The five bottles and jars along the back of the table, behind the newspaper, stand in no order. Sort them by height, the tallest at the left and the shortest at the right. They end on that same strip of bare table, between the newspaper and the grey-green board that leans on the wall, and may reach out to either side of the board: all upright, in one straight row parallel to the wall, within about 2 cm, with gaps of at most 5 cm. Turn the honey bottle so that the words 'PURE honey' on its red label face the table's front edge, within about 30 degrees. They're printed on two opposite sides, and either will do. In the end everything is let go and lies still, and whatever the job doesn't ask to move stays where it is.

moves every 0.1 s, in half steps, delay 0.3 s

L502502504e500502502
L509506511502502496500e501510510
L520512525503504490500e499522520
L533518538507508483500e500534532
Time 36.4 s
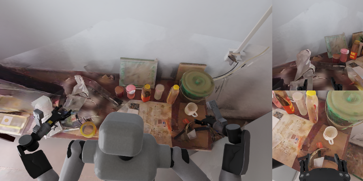C559 R606735344483581557596499530070e600708233 L395735360544528586589500455070e412736239

L546522551509510481500e501542544
L560524564509514479500e502548556
L579522573508518477500e501550566
L598518582508522475500e501552576
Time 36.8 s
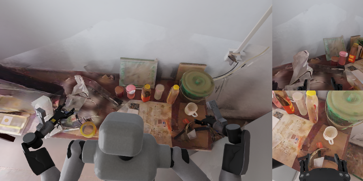C559 R606735344483581557596499530070e600708233 L399738366548522585587494452070e412740243

L614514588508524477500e504550586
L632506589511528479500e504548594
L648496586511532483500e505542602
L660488581509536487500e503534608
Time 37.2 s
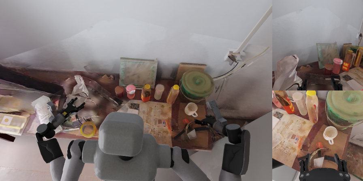C559 R606735344483581557596499530070e600708233 L415743380561509579579484441070e412749256

L669480571509538491500e504526612
L674476558510538497500e506516612
L674476546510538501500e505508610
L667476533511538507500e505500608
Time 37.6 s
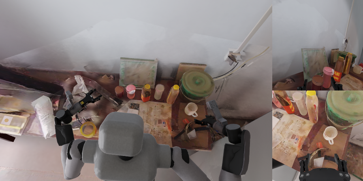C559 R606735344483581557596499530070e600708233 L444744396577498564562480424070e414757275

L656480519511536511500e505492602
L641482510511532513500e504486594
L625490504509528515500e504482584
L606496497509526517500e503480574
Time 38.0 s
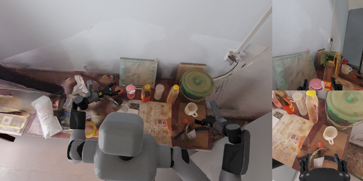C559 R606735344483581557596499530070e600708233 L478740404591497542541486410070e415758296

L586502494509522517500e502480564
L566502496509516513500e501480550
L546502497507512510500e500484536
L526504498503506508500e500490522
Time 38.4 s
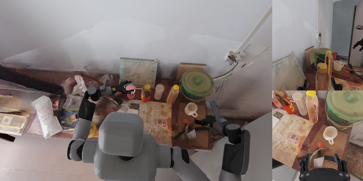C559 R606735344483581557596499530070e600708233 L501739404597505524524495403070e416755311

L510502499e499496510
hold
hold
hold
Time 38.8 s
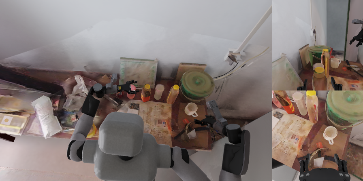C559 R606735344483581557596499530070e600708233 L509740404598510518518499402070e416753318

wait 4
R500502502e500502500
R502510506e498504500
R505522512502500498500e498510500
R507534518506502496500e494518500
R506542524506502496500e492524503
R500550528508502497500e494528504
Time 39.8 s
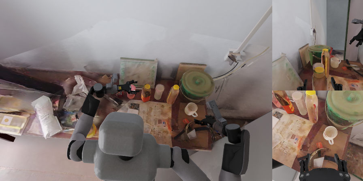C559 R606737344484581557596499529070e600709233 L510740404598511518518500402070e416753318

R494554536510500495500e492530507
R487560541510500497500e491534509
R479560548512500497500e491538511
R470560554516502499500e489540511
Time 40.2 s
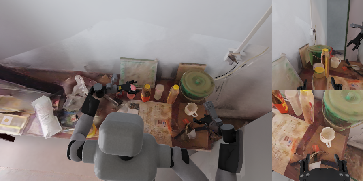C559 R608746350488579561596493528070e599713234 L510740404598511518518500402070e416753318

R458556559518502501500e487542513
R446552560520502503500e487544515
R438546562522502502500e485544519
R428538563522502504500e485544521
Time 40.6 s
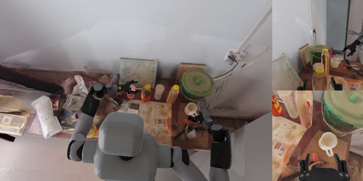C559 R605758360491573568596488525070e598720236 L510740404598511518518500402070e416753318

R418528562522502506500e488544525
R412518560523504508500e486544527
R407510554523504510500e486542529
R405500551523504510500e486538529
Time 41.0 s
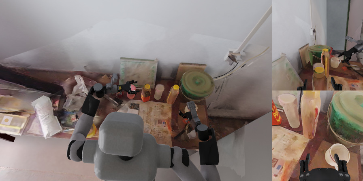C559 R593766372493561579597485521070e595729240 L510740404598511518518500402070e416753318

R407496542521506511500e488536529
R408490536519506513500e488534529
R414486528517504515500e488530527
R423482523515504513500e488526525
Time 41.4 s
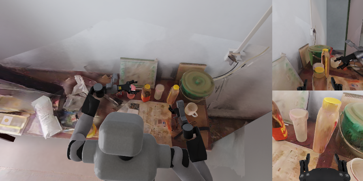C559 R576768383494547588598487514070e592736245 L510740404598511518518500402070e416753318

R433484517513506511500e490522523
R441484512511504511500e491518521
R450486507509502509500e493514517
R466488504507502508500e495510512
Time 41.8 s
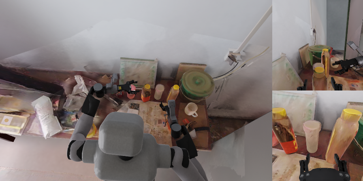C559 R561766388495537593600494508070e590742250 L510740404598511518518500402070e416753318

R478492503504502504500e496506506
R490496503e498504504
R496496500
hold
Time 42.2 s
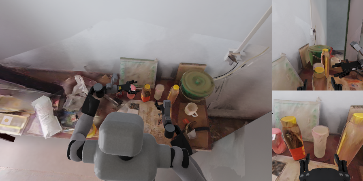C559 R553764389495532595600499506070e589744253 L510740404598511518518500402070e416753318

hold
hold
hold
R499504512 L510504503500500500489
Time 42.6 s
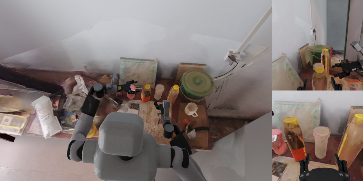C559 R552763390495531595600500505070e589745253 L510740404598511518518500402070e416753318

R500506524 L522506504500500500489
R500506530 L530508504500502498492
R498506530 L532508504
R496508530 L530508504
R496508532 L530506504
R496508532 L530508504
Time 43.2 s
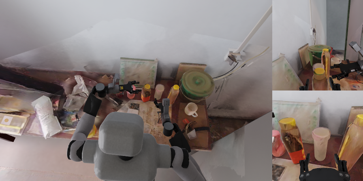C559 R553764394495531595600499505070e588747257 L513741405598511517518500402060e418753319

R496506532 L530508504
R498504522 L522506502
R498504522 L516502501
R498508526 L514502503
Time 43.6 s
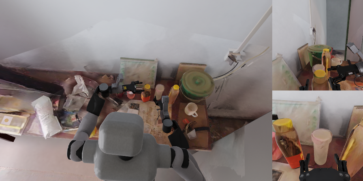C559 R552766399495531595600500505070e587750262 L519743406598510517517500402060e422753321

R496508530 L516502501
R496506530 L516504501
R496506532 L514504501
R498506532 L514504503
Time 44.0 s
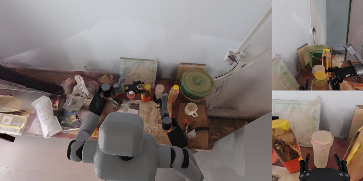C559 R552767404495531595600500505070e586752267 L522744406598510517517500402060e424753322

R498506528 L514502501
R498506526 L518502503
R496504526 L524504502
R497502516500498500472 L518502501500500500470
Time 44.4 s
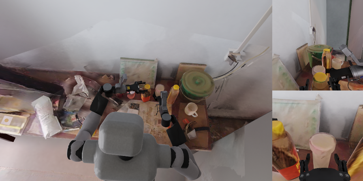C559 R552769410495531595600500505070e584754272 L524745406598510517517500402060e425753322

R496500506500498502472 L508500499500500500470
R500500502500500500481 L502500500500500500479
R500500502500500500489 L502500500500500500486
R500500502500500500489 L502500500500500498486
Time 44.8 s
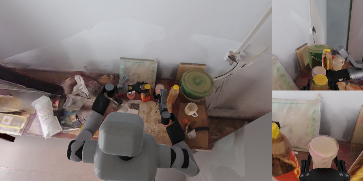C559 R551770413495531595600500505058e583755275 L527745407598511517517500402048e427753323

R500500502500500500489 L502498500500500498486
R500488500 L500488498
R500476500 L498476496
R500452500 L483450457
R502432502 L469432422
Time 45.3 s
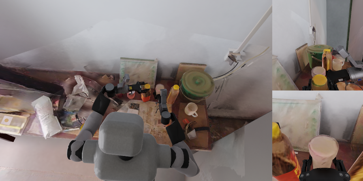C559 R551770414495531595600500506055e583755275 L528745407598511517517500402045e427753322

R502422504 L463428402
R502422504 L463432402
R502448504 L476458442
R502474504 L491484479
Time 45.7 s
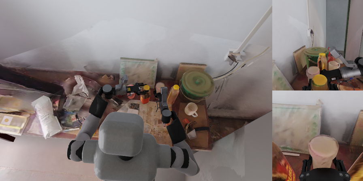C559 R551762413495532595600500506055e584754276 L524736397598511517518499402045e423755318

R502494500
R502496500
R502496500
hold
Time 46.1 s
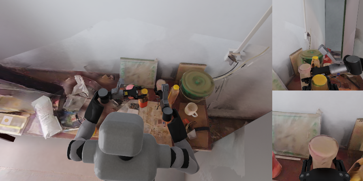C559 R551754414495531595600500506055e584754279 L521729387598510517517500402045e418756311

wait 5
L490500505500498500490e496500494
L461496515498490496490e490504477
L422494525495478490490e480508449
L384498532493466488490e473508424
L354504530493460490490e466504406
L333504521494456494490e463496396
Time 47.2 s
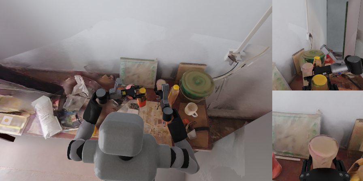C559 R551754414495531595600500506055e584754279 L515728389597508522522498402045e417757308

L324504510496456500490e460486390
L329502496498458504490e458476391
L345498485499460508490e461468396
L368494475499466514490e466462406
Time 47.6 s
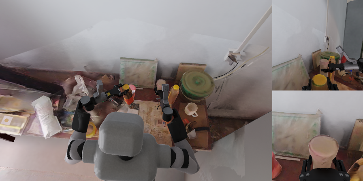C559 R551754414495531595600500506055e584754279 L486727395588503548548493413045e410757290

L398490471501476514490e471462424
L428492477501482512490e478468443
L459496485501490508490e486478465
L485500493e493490486
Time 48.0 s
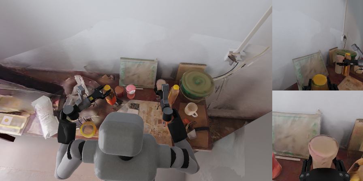C559 R551754414495531595600500506055e584754279 L457725392573507568569496427045e404751271

hold
hold
hold
hold
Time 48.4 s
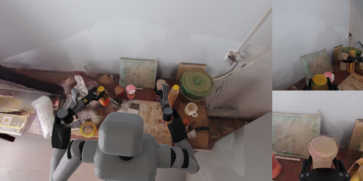C559 R551754414495531595600500506055e583755279 L449724389568510573573500432045e401747265

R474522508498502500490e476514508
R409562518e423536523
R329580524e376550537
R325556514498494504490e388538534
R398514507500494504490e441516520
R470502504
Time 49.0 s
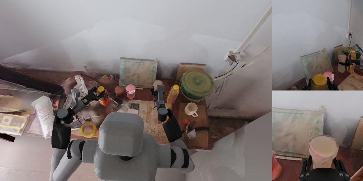C559 R542761416498531595600498503055e577758281 L449724389568510573573500432045e401747265

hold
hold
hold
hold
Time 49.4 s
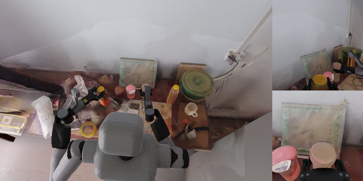C559 R525765417495531595600500506055e564762284 L449724389568510573573500432045e401747265

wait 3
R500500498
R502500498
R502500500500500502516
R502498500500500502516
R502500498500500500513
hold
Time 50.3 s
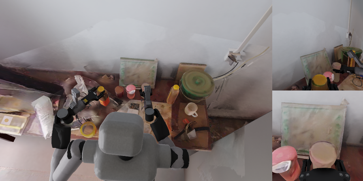C559 R524765417495531595600500505056e564762285 L449724389568510573573500432045e401747265

hold
hold
hold
R501500488
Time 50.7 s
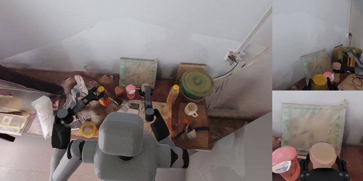C559 R524765417495531595600500505069e564762284 L449724389568510573573500432045e401747265

R502500478
R502502472
R502502472
R501502484
R503478458
R505454427
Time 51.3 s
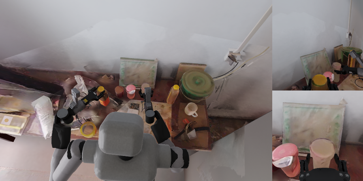C559 R525765413495531595600500506069e565762281 L449724389568510573573500432045e401747265

R502466444
R501492480
hold
hold
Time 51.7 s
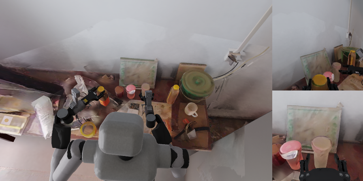C559 R525760404495531595600500506069e567761274 L449724389568510573573500432045e401747265

hold
R474522498500496500500e492502499
R405568490498486500500e470508498
R338600473498476502500e452510497
R347586466498476502500e458508499
R420544477498486500500e478504500
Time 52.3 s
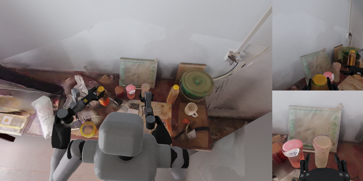C559 R522762403493530595600499507069e567761273 L449724389568510573573500432045e401747265

R478510496
R496498500
R496498500
R496498500
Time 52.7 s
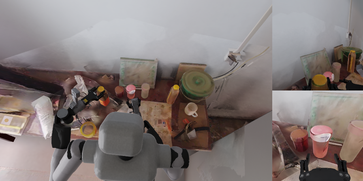C559 R500775398482531593598499519069e560762272 L449724389568510573573500432045e401747265

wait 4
R497502512
R496506522
R496504530
R496504532
R496504532
R496504532
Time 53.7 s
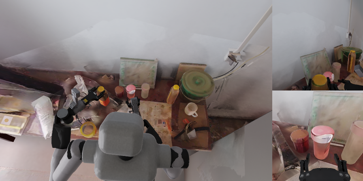C559 R499776401481531593598499520069e559763274 L449724389568510573573500432045e401747265

R496504532
R496504532
R498502522e506498528
R498502522e508498530
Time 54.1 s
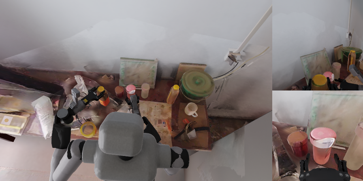C559 R498777406481531593598499520069e557763279 L449724389568510573573500432045e401747265

R498504526
R500506528
R496504526
R496502526
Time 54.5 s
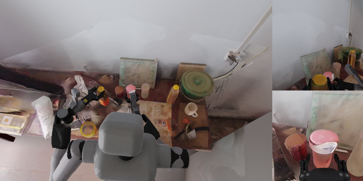C559 R497778411481531593598500520069e557763284 L449724389568510573573500432045e401747265

R499500518500500502479e503498522
R501498508500502502479e509498513
R504498502500502500486
R504500502500500500489
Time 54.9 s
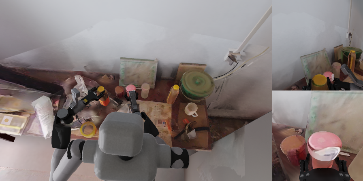C559 R496779416481531593598500520067e556763288 L449724389568510573573500432045e401747265

R504500502500500500489
R504500502500500500489
R502488500
R504476498
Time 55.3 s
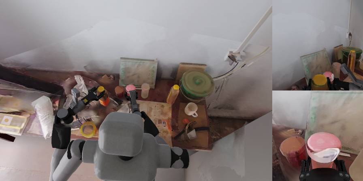C559 R496779416481531593598501519061e556763290 L449724389568510573573500432045e401747265

R509450457
R517432419
R517432397
R515436397
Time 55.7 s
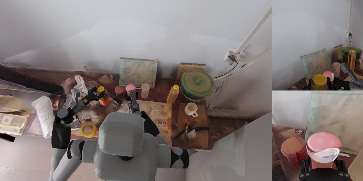C559 R496776415482532593598500519061e557763288 L449724389568510573573500432045e401747265

R510462437
R502486476
hold
hold
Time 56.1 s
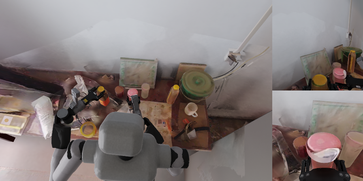C559 R500764398482531593598500519061e563762277 L449724389568510573573500432045e401747265

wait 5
R528510500500506500490e511496489
R602536497498518500490e540486463
R682558490496532500490e572468433
R727556478496538498490e587452422
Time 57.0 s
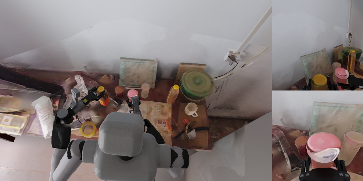C559 R501763396482531593598501519061e565761274 L449724389568510573573500432045e401747265

R707534472500532496490e581448430
R643512476502522494490e557458452
R561506488502510496490e525480480
R512502497
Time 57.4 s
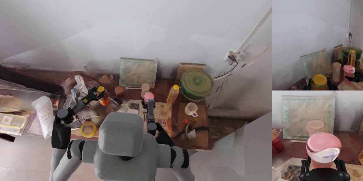C559 R535772394501532595600502498061e576756264 L449724389568510573573500432045e401747265

hold
hold
hold
hold
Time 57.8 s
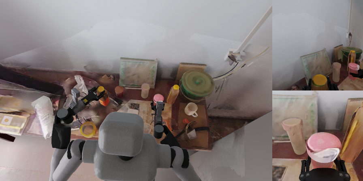C559 R547773391508531595600500491061e582752259 L449724389568510573573500432045e401747265

R506500532502500498490e481516517
R517504599e434548557
R518508649e392566598
R511502630500504506490e402550595
R501498566500502506490e449522552
R499494520
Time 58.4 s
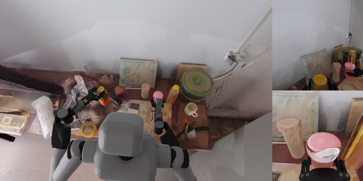C559 R549775403508531595600497493061e576756264 L449724389568510573573500432045e401747265

R500498504
R498496502
R498496502
R498496502
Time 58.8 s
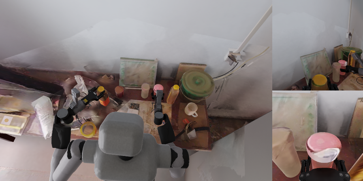C559 R550775415508531595600499492061e565762274 L449724389568510573573500432045e401747265

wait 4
R500506500
R502514500
R502520500
R500524498
R500520498
R498514496
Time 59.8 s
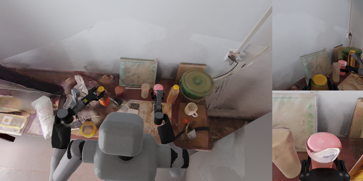C559 R550776415508530595600500492061e565762274 L449724389568510573573500432045e401747265

R498508498498500500514
R498506498498500500510
R498506498498500500508
R500506498
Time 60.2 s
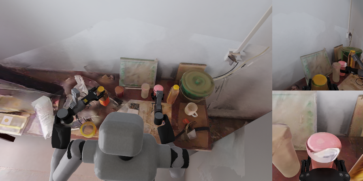C559 R550778415508530595600500491062e565762274 L449724389568510573573500432045e401747265

R500506498
R500506498
R500504498
R495476456
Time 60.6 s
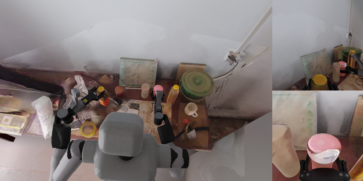C559 R550778415508531595600500491069e565761273 L449724389568510573573500432045e401747265

R492450416
R493438394
R495438390
R494450410
R495464432
R500484464
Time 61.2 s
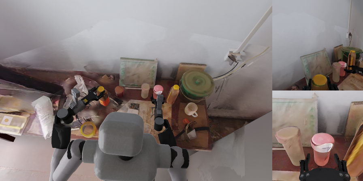C559 R548768400508531595600500491069e566759262 L449724389568510573573500432045e401747265

R501496486
R504502498
hold
hold
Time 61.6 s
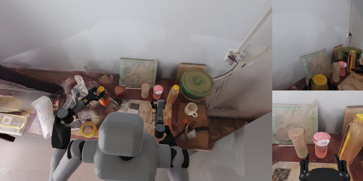C559 R547762389508531595600501492069e568755252 L449724389568510573573500432045e401747265

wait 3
R482506507500496502500e499504508
R436520526500484504500e496514530
R371534551503468508500e490526563
R320540562505454510500e486534589
R288538561506446506500e483532607
R283534547506444500500e484526615
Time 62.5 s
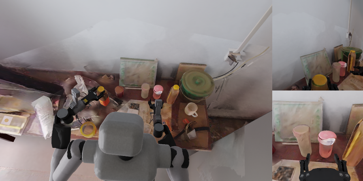C559 R539765392500531595600502499069e568756255 L449724389568510573573500432045e401747265

R302528532508448495500e486516611
R345520519508458493500e488506591
R402512511506472496500e490502561
R458500507504488498500e494500528
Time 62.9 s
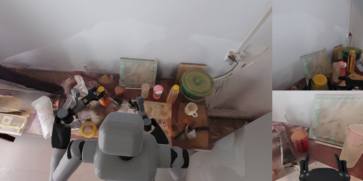C559 R499774401465529589593504535069e565761273 L449724389568510573573500432045e401747265

R490496505
R494496500
R496496500
R496496500
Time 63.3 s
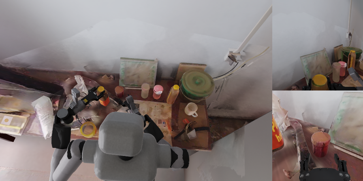C559 R482777403452528583587500550069e564762284 L449724389568510573573500432045e401747265

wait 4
R495502510
R487506521
R484506525
R484506525
R484506525
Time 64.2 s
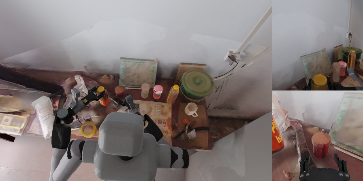C559 R481777404452527583587500550069e563762286 L449724389568510573573500432045e401747265

R484506527
R484504527
R484504525
R489502517
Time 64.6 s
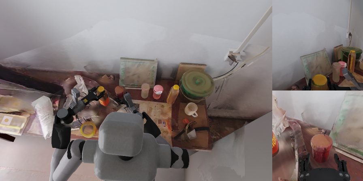C559 R478779409452528583587500550069e560762290 L449724389568510573573500432045e401747265

R487504519
R486506523e498494530
R486504523e498492534
R490502523
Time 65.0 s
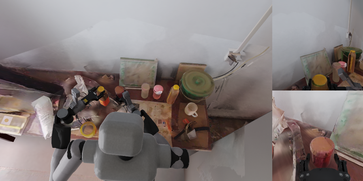C559 R476780414452528583587500550069e557762294 L449724389568510573573500432045e401747265

R490506523
R491502515498500502479
R496498504498500502479
R500498500500500500485
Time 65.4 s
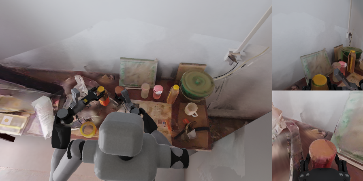C559 R473781418452528583587499550069e556761299 L449724389568510573573500432045e401747265

R500500500500500500485
R500500500500500500485
R500452498
R500404494
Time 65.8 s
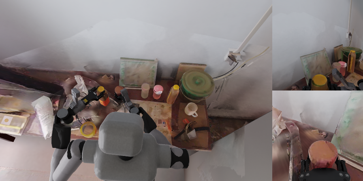C559 R472781419452528583587500550064e555761301 L449724389568510573573500432045e401747265

R499392478e522496502
R499416460e524500492
R493436426
R489432404
R490442410
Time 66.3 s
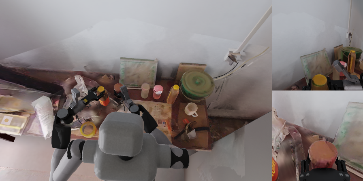C559 R472767416452529583587500550064e556761300 L449724389568510573573500432045e401747265

R493454428
R497476462
R497490486
hold
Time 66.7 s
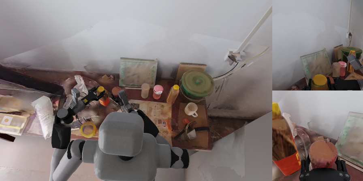C559 R471755400452528583587500550064e558762293 L449724389568510573573500432045e401747265

hold
R516506497502504500490e513500491
R551526488502510500490e540496469
R592552472502518498490e572490441
R629570451502526498490e599476417
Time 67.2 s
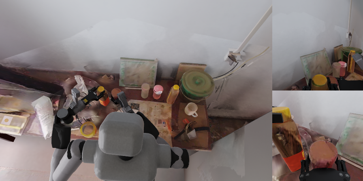C559 R471754397452528583587500550064e560762290 L449724389568510573573500432045e401747265

R648574430500528498490e616458406
R648570410498526496490e620438406
R638556402496524498490e613424418
R614540406494520500490e596420435
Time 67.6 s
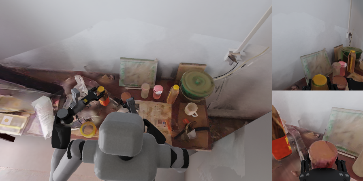C559 R491762391465525590593499536064e573759279 L449724389568510573573500432045e401747265

R587526422494514500490e573428457
R551514448496506500490e547450477
R520508477e521478491
R504502494
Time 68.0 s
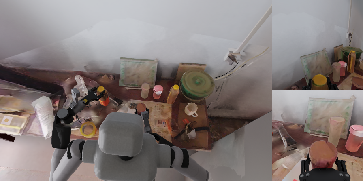C559 R517771374481527595598500519064e593746265 L449724389568510573573500432045e401747265

hold
hold
hold
hold
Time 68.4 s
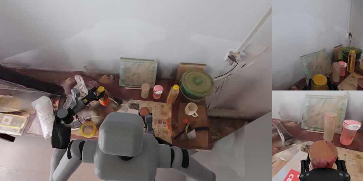C559 R521773369483528594598500518064e598741262 L449724389568510573573500432045e401747265

L500500502e500500500
L503500510500496498490e502504506
L504500524502492494490e505508512
L508498536501490490490e509514521
L513500545501488488490e512518531
L520500553501486486490e515522537
L528502558499486484490e517522543
L534504562499486482490e518524551
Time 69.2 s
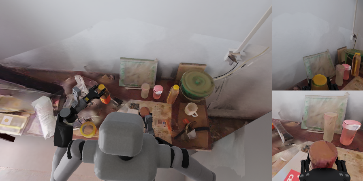C559 R521773370483528594598500518064e598741262 L450725395563507577577497437045e402749268

L542506563499484484490e520522555
L552510563497484484490e522522561
L564512560495484486490e525520566
L572514555493486488490e525516570
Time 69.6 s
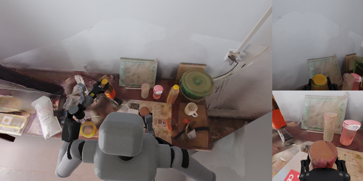C559 R521773370483528594598500518064e598741262 L455727407554502584584488447045e405753276

L581514549493488492490e525512572
L585514540494486494490e525508574
L590514530494486498490e527504574
L594516520492488503490e527500576
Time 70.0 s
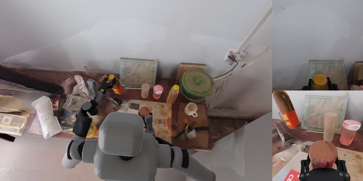C559 R521773370483528594598500518064e598741262 L466731419543503590589478459045e409756288

L591514512494490506490e527496574
L582510504497490508490e525490572
L574510499499488510490e523488571
L568508491501490514490e523484567
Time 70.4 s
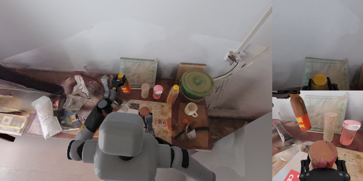C559 R521773370483528594598500518064e598741262 L481736425532509594593477471045e414757302

L559506488501490516490e522482561
L547504485503490516490e522482557
L539500485505490516490e520480551
L529500484507490514490e517480545
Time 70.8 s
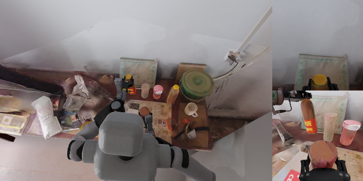C559 R521773370483528594598500518064e598741262 L493740424521513597597484481045e418754315

L523496486507492512490e515482537
L517496489505494512490e512486529
L512492493505496508490e509488521
L508492495504498506490e505492514
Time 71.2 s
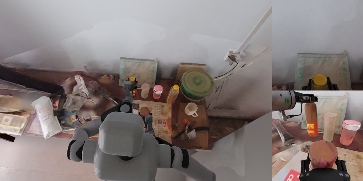C559 R521773370483528594598500518064e598741262 L499742421512513599599495489045e421751324

L504494498e502496506
L504494500
L502494502
L502494502
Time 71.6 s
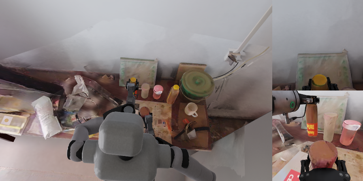C559 R521773370483528594598500518064e598741262 L500742419508511599600500492045e422749328

L502494500
L502496500
hold
hold
hold
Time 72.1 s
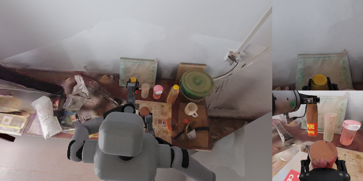C559 R521773370483528594598500518064e598741262 L501741419508511599600500492045e422749328

hold
L500506500
L500512500
L500520500
L500524500e510520471
L500520500e512524467
L496518498
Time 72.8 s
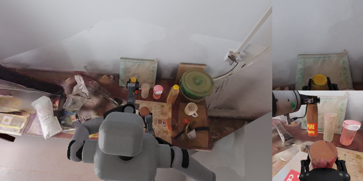C559 R521773370483528594598500518064e598741262 L501742419508510599600500492045e423749327

L496508498498500498515
L498504500498500498515
L498502500500500498513
L498506500
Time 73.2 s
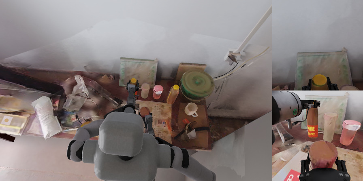C559 R521773370483528594598500518064e598741262 L501745419509510599600501491046e424752324

L498506500
L498506500
L498504500
L496466470
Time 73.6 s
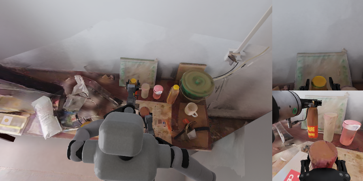C559 R521772370483528594598500518064e598741262 L501744419509509599600499491059e424752324

L494426440
L461408451500518498511e442498466
L422420479500534498511e371470459
L385430494502534500507
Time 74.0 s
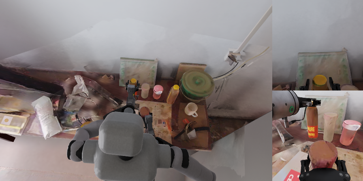C559 R521772370483528594598500518064e598741262 L500741416508511599600501492059e421752322

L389424494504534502500
L430450497504520502500
L466476502504502502500
hold
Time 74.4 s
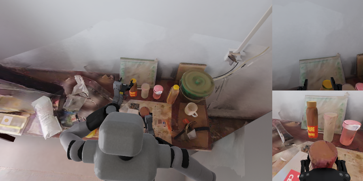C559 R521772370483528594598500518064e598741262 L487726411532512594595498468069e401746316

hold
hold
hold
hold
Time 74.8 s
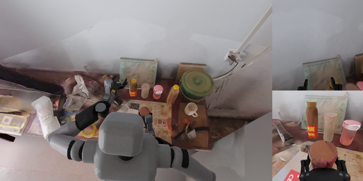C559 R521772370483528594598500518064e598741262 L481722411536511593593500464069e390738313

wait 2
L516506503500504500500e505502508
L563518510496516498500e524510528
L629532513492532497500e552516559
L689536507490546497500e578514585
L732534486490558501500e597500604
L748526461492564507500e610482609
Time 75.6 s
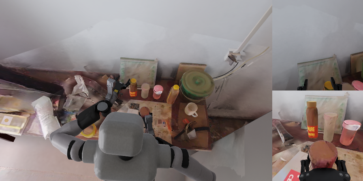C559 R521772370483528594598500518064e598741262 L490725411543512589590498457069e394739317

L738522440497564512500e611466605
L706518430501558516500e604454589
L654518435503544516500e583454569
L591512460505526512500e553466540
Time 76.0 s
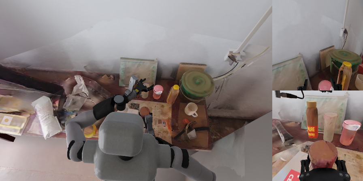C559 R521772370483528594598500518064e598741262 L535732406575519563565494424069e412739335

L537506485502510506500e521482519
L506502500
hold
hold
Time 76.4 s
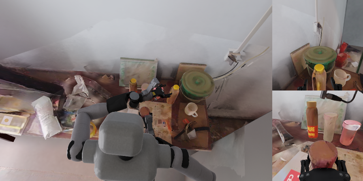C559 R521772370483528594598500518064e598741262 L562735395587525541543499410069e427732347

hold
L510504505502500500488
L521506511502500500488
L527508512500500500492
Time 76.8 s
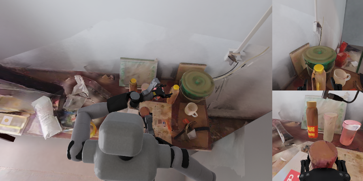C559 R521772370483528594598500518064e598741262 L562735395587526541543499410069e428732347

L527506512
L527508512
L529508512
L529508512
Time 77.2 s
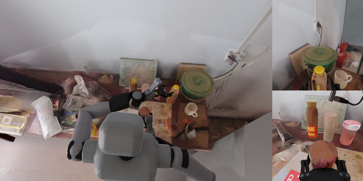C559 R521772370483528594598500518064e598741262 L566736397587526541543499410058e431731348

L527506512
L519504509
L519504511
L525506512
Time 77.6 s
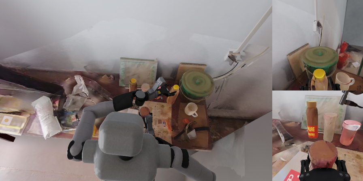C559 R521772370483528594598500518064e598741262 L571738399587526541543499410058e437731349

L525506510
L523506508e521484509
L523504510e521482511
L513502509502500502470
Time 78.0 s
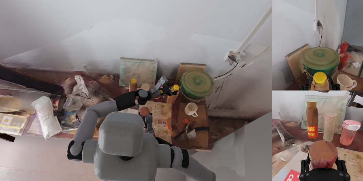C559 R521772370483528594598500518064e598741262 L575739401587526541543499410058e441730349

L504500502502502502469
L502500500502502500479
L500500502500500500487
L500502502500500500487
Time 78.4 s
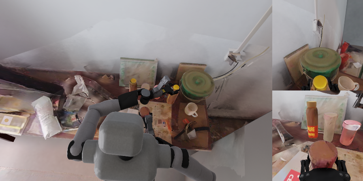C559 R521772370483528594598500518064e598741262 L578740403587526541543500410045e444728351

L500502500500500500487
L500488500
L500476496
L495452456
L494430416
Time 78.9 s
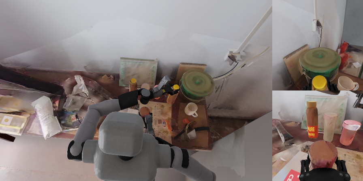C559 R521772370483528594598500518064e598741262 L579740403588526541542500409042e444728351

L497420392
L495424390
L496450436
L500476476e498494504
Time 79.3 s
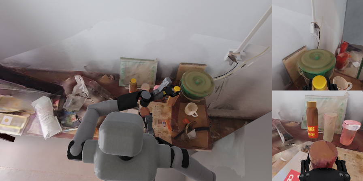C559 R521772370483528594598500518064e598741262 L577731393587527542543501410042e442728351

L500496502e498492506
L500496502
L498494502
L498494502
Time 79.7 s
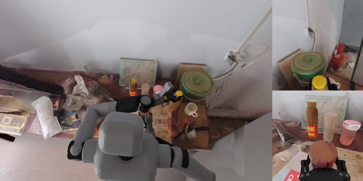C559 R521772370483528594598500518064e598741262 L577724381588526541542500409042e442729350

L500494502
L500494500
hold
hold
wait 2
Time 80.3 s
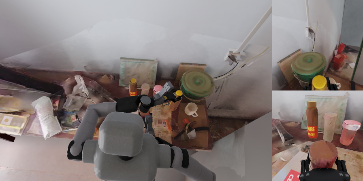C559 R521772370483528594598500518064e598741262 L577724382588526541542500409042e442729350

L490502505500496500490e496510494
L461508517498484498490e483534479
L416518530496468494490e465564454
L372528539496456494490e447588427
L332534542494446494490e437596404
L300538540494438496490e434590386
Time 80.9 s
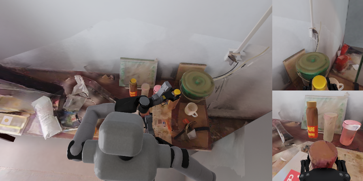C559 R521772370483528594598500518064e598741262 L571723385584524548550500413042e439733347

L285538527494436500490e436576380
L294534510494440504490e442556386
L329526496496454506490e453536405
L393518491498472504490e468520438
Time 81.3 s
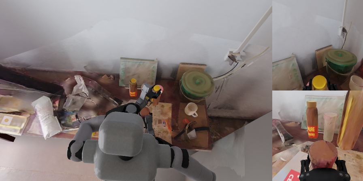C559 R521772370483528594598500518064e598741262 L536728394558523578580498441042e428749330

L455512493498488502490e486508471
L492506495
L500502496
hold
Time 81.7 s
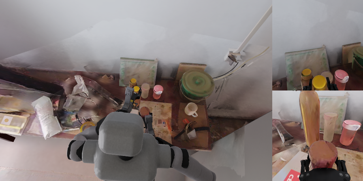C559 R521772370483528594598500518064e598741262 L506732395533525591594500466042e420756314

hold
L502504498
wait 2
R511504509500502498490e498502500
R543514537500506496490e498502502
R585526572498512494490e498504504
R629526601500520494490e496506506
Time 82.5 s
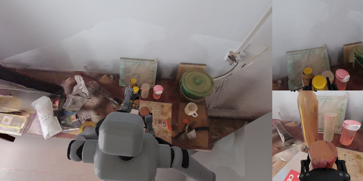C559 R521772370483528594598500518064e598741262 L506732395532525591594500467042e420756313

R662512613502524496490e497506508
R682496612504528498490e499506508
R681484594504528502490e499506508
R653478570504524504490e498504506
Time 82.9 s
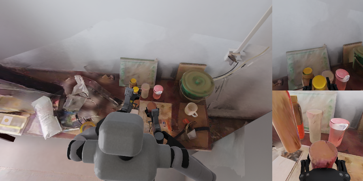C559 R539778384492530595600498510064e598741263 L506732395532525591594500467042e420756313

R601482541504516504490e498502504
R543490517502506502490e498502502
R510496505
hold
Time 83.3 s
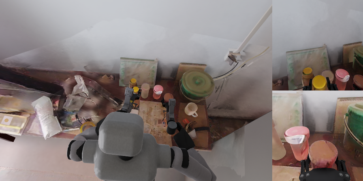C559 R571775400507528596600499493064e598742264 L506732395532526591594500467042e420756313

hold
hold
R501506512
R501510522
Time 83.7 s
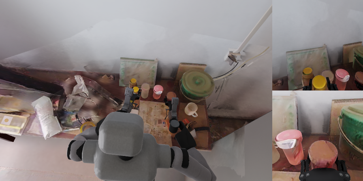C559 R574774402508527596600500492064e598742265 L506732395532526591594500467042e420756313

R502508530
R502506532
R502506532
R502508530
R502508530
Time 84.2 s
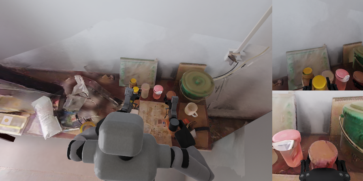C559 R574776406508528596600500492064e596744268 L506732395532526591594500467042e420756313

R502508532
R501502522
R501506510
R498514502
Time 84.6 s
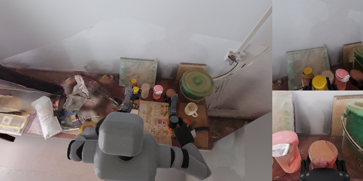C559 R575779411508528596600500492064e595746272 L506732395532526591594500467042e420756313

R498514500
R498506502
R500502502500500500514
R500500502500500500507
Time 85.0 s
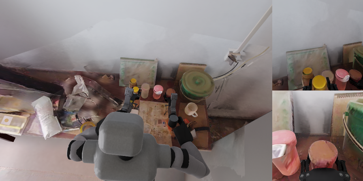C559 R575781413508528596600500492064e594747274 L506732395532526591594500467042e420756313

R500500502500500500506
hold
hold
hold
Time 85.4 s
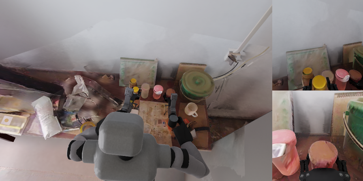C559 R575781413508528596600500492069e594748274 L506732395532526591594500467042e420756313

hold
R497502488
R496502476
R498502466
R500502470
R498476442
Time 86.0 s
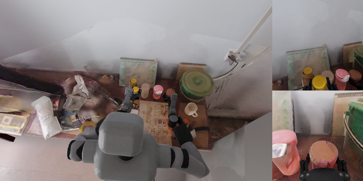C559 R574781412508527596600500492070e594747273 L506732395532526591594500466042e420756313

R496448410
R493438392
R491442390
R493470430
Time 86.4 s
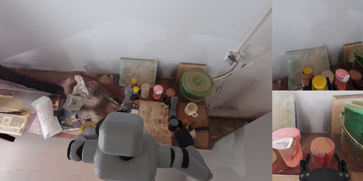C559 R574777403508527596600500491070e596743266 L506732395532526591594500466042e420756313

R494498472
R502504494
R502500498
hold
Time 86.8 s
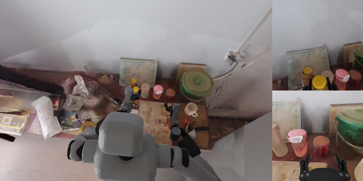C559 R572767387508527596600500492070e602732253 L506732395532526591594500466042e420756313

L490500507
L481500513
L469500518
L469500518
L469502518e485498489
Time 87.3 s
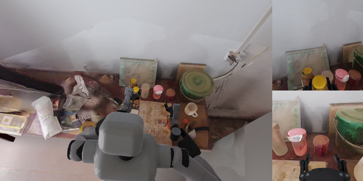C559 R573768387508528596600500492070e602731253 L505732395533526591594500466042e419756313

L469502518500496500490e487500489
L469502518
L471500518
L477500514
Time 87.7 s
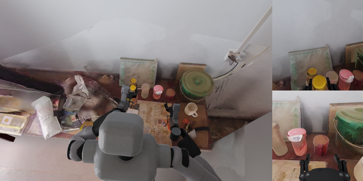C559 R573768387508528596600500492070e602731253 L500733399533526591594500466041e415754312

L477500514
L475500516
L469500518
L469500518500496502490
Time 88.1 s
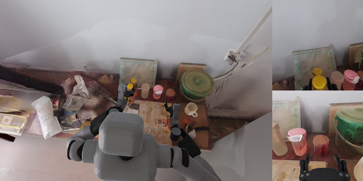C559 R573768387508528596600500492070e602731253 L496733401532526591594500467041e411753312

L469502518
L469502518
L467502520
L469502520
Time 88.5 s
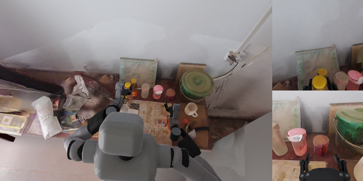C559 R573768387508528596600500492070e602731253 L491734404531526591595500468041e408752311

L477500514500496500490
L477500514
L475502516
L469502520
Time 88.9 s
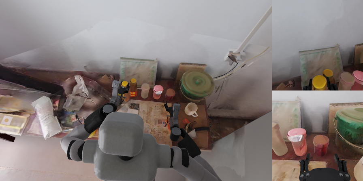C559 R573768387508528596600500492070e602731253 L486734408530526592595500468041e404750311

L467502520
L469502518
L467502518500496500490
L469502518
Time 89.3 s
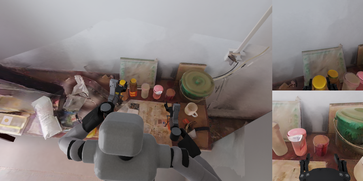C559 R573768387508528596600500492070e602731253 L482734410530526592595499469041e401748310

L482502523
L492506529
L498504532
L500504532
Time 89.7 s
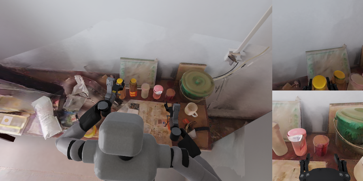C559 R573768387508528596600500492070e602731253 L478735414529526592595499470041e399747309

L500504530
L500502522
L501506510
L500510504
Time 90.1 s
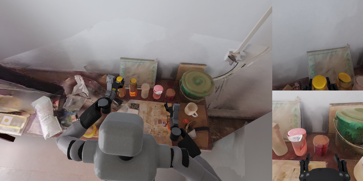C559 R573768387508528596600500492070e602731253 L477737419529527592596499471041e399746312

L500512500
L498510500
L498504500500500502517
L498500502500500502517
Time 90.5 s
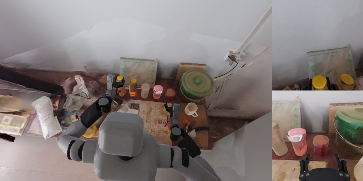C559 R573768387508528596600500492070e602731253 L477739421529526592596499471041e400747313

L498500500500500500514
hold
hold
hold
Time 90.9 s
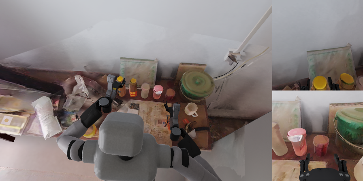C559 R573768387508528596600500492070e602731253 L477739421529526592596500471056e400747312

hold
L490462473
L482424443
L447408456504516500513
L416420480504532500513
L380428500504532504509
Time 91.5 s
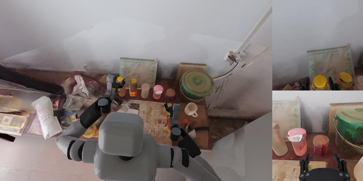C559 R573768387508528596600500492070e602731253 L476735418529527592596499470057e397744311

L384430498502534504500e387336426
L420462503502516506500e437394456
L462492507503500508500
L496508500
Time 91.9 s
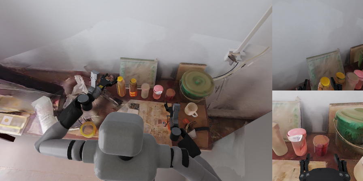C559 R573768387508528596600500492070e602731253 L463719412551525582585497448069e379728302

hold
hold
hold
hold
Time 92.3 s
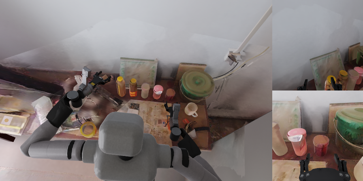C559 R573768387508528596600500492070e602731253 L455716413553525581584500445069e372717297

hold
hold
hold
hold
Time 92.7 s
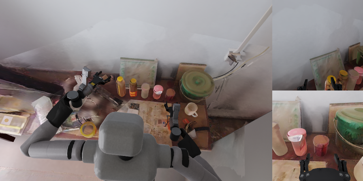C559 R573768387508528596600500492070e602731253 L455716413553525581584500445069e372716297

hold
hold
hold
hold
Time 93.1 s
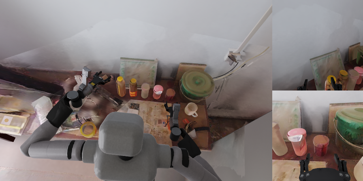C559 R573768387508528596600500492070e602731253 L455716413553525581584500445069e372716297

done
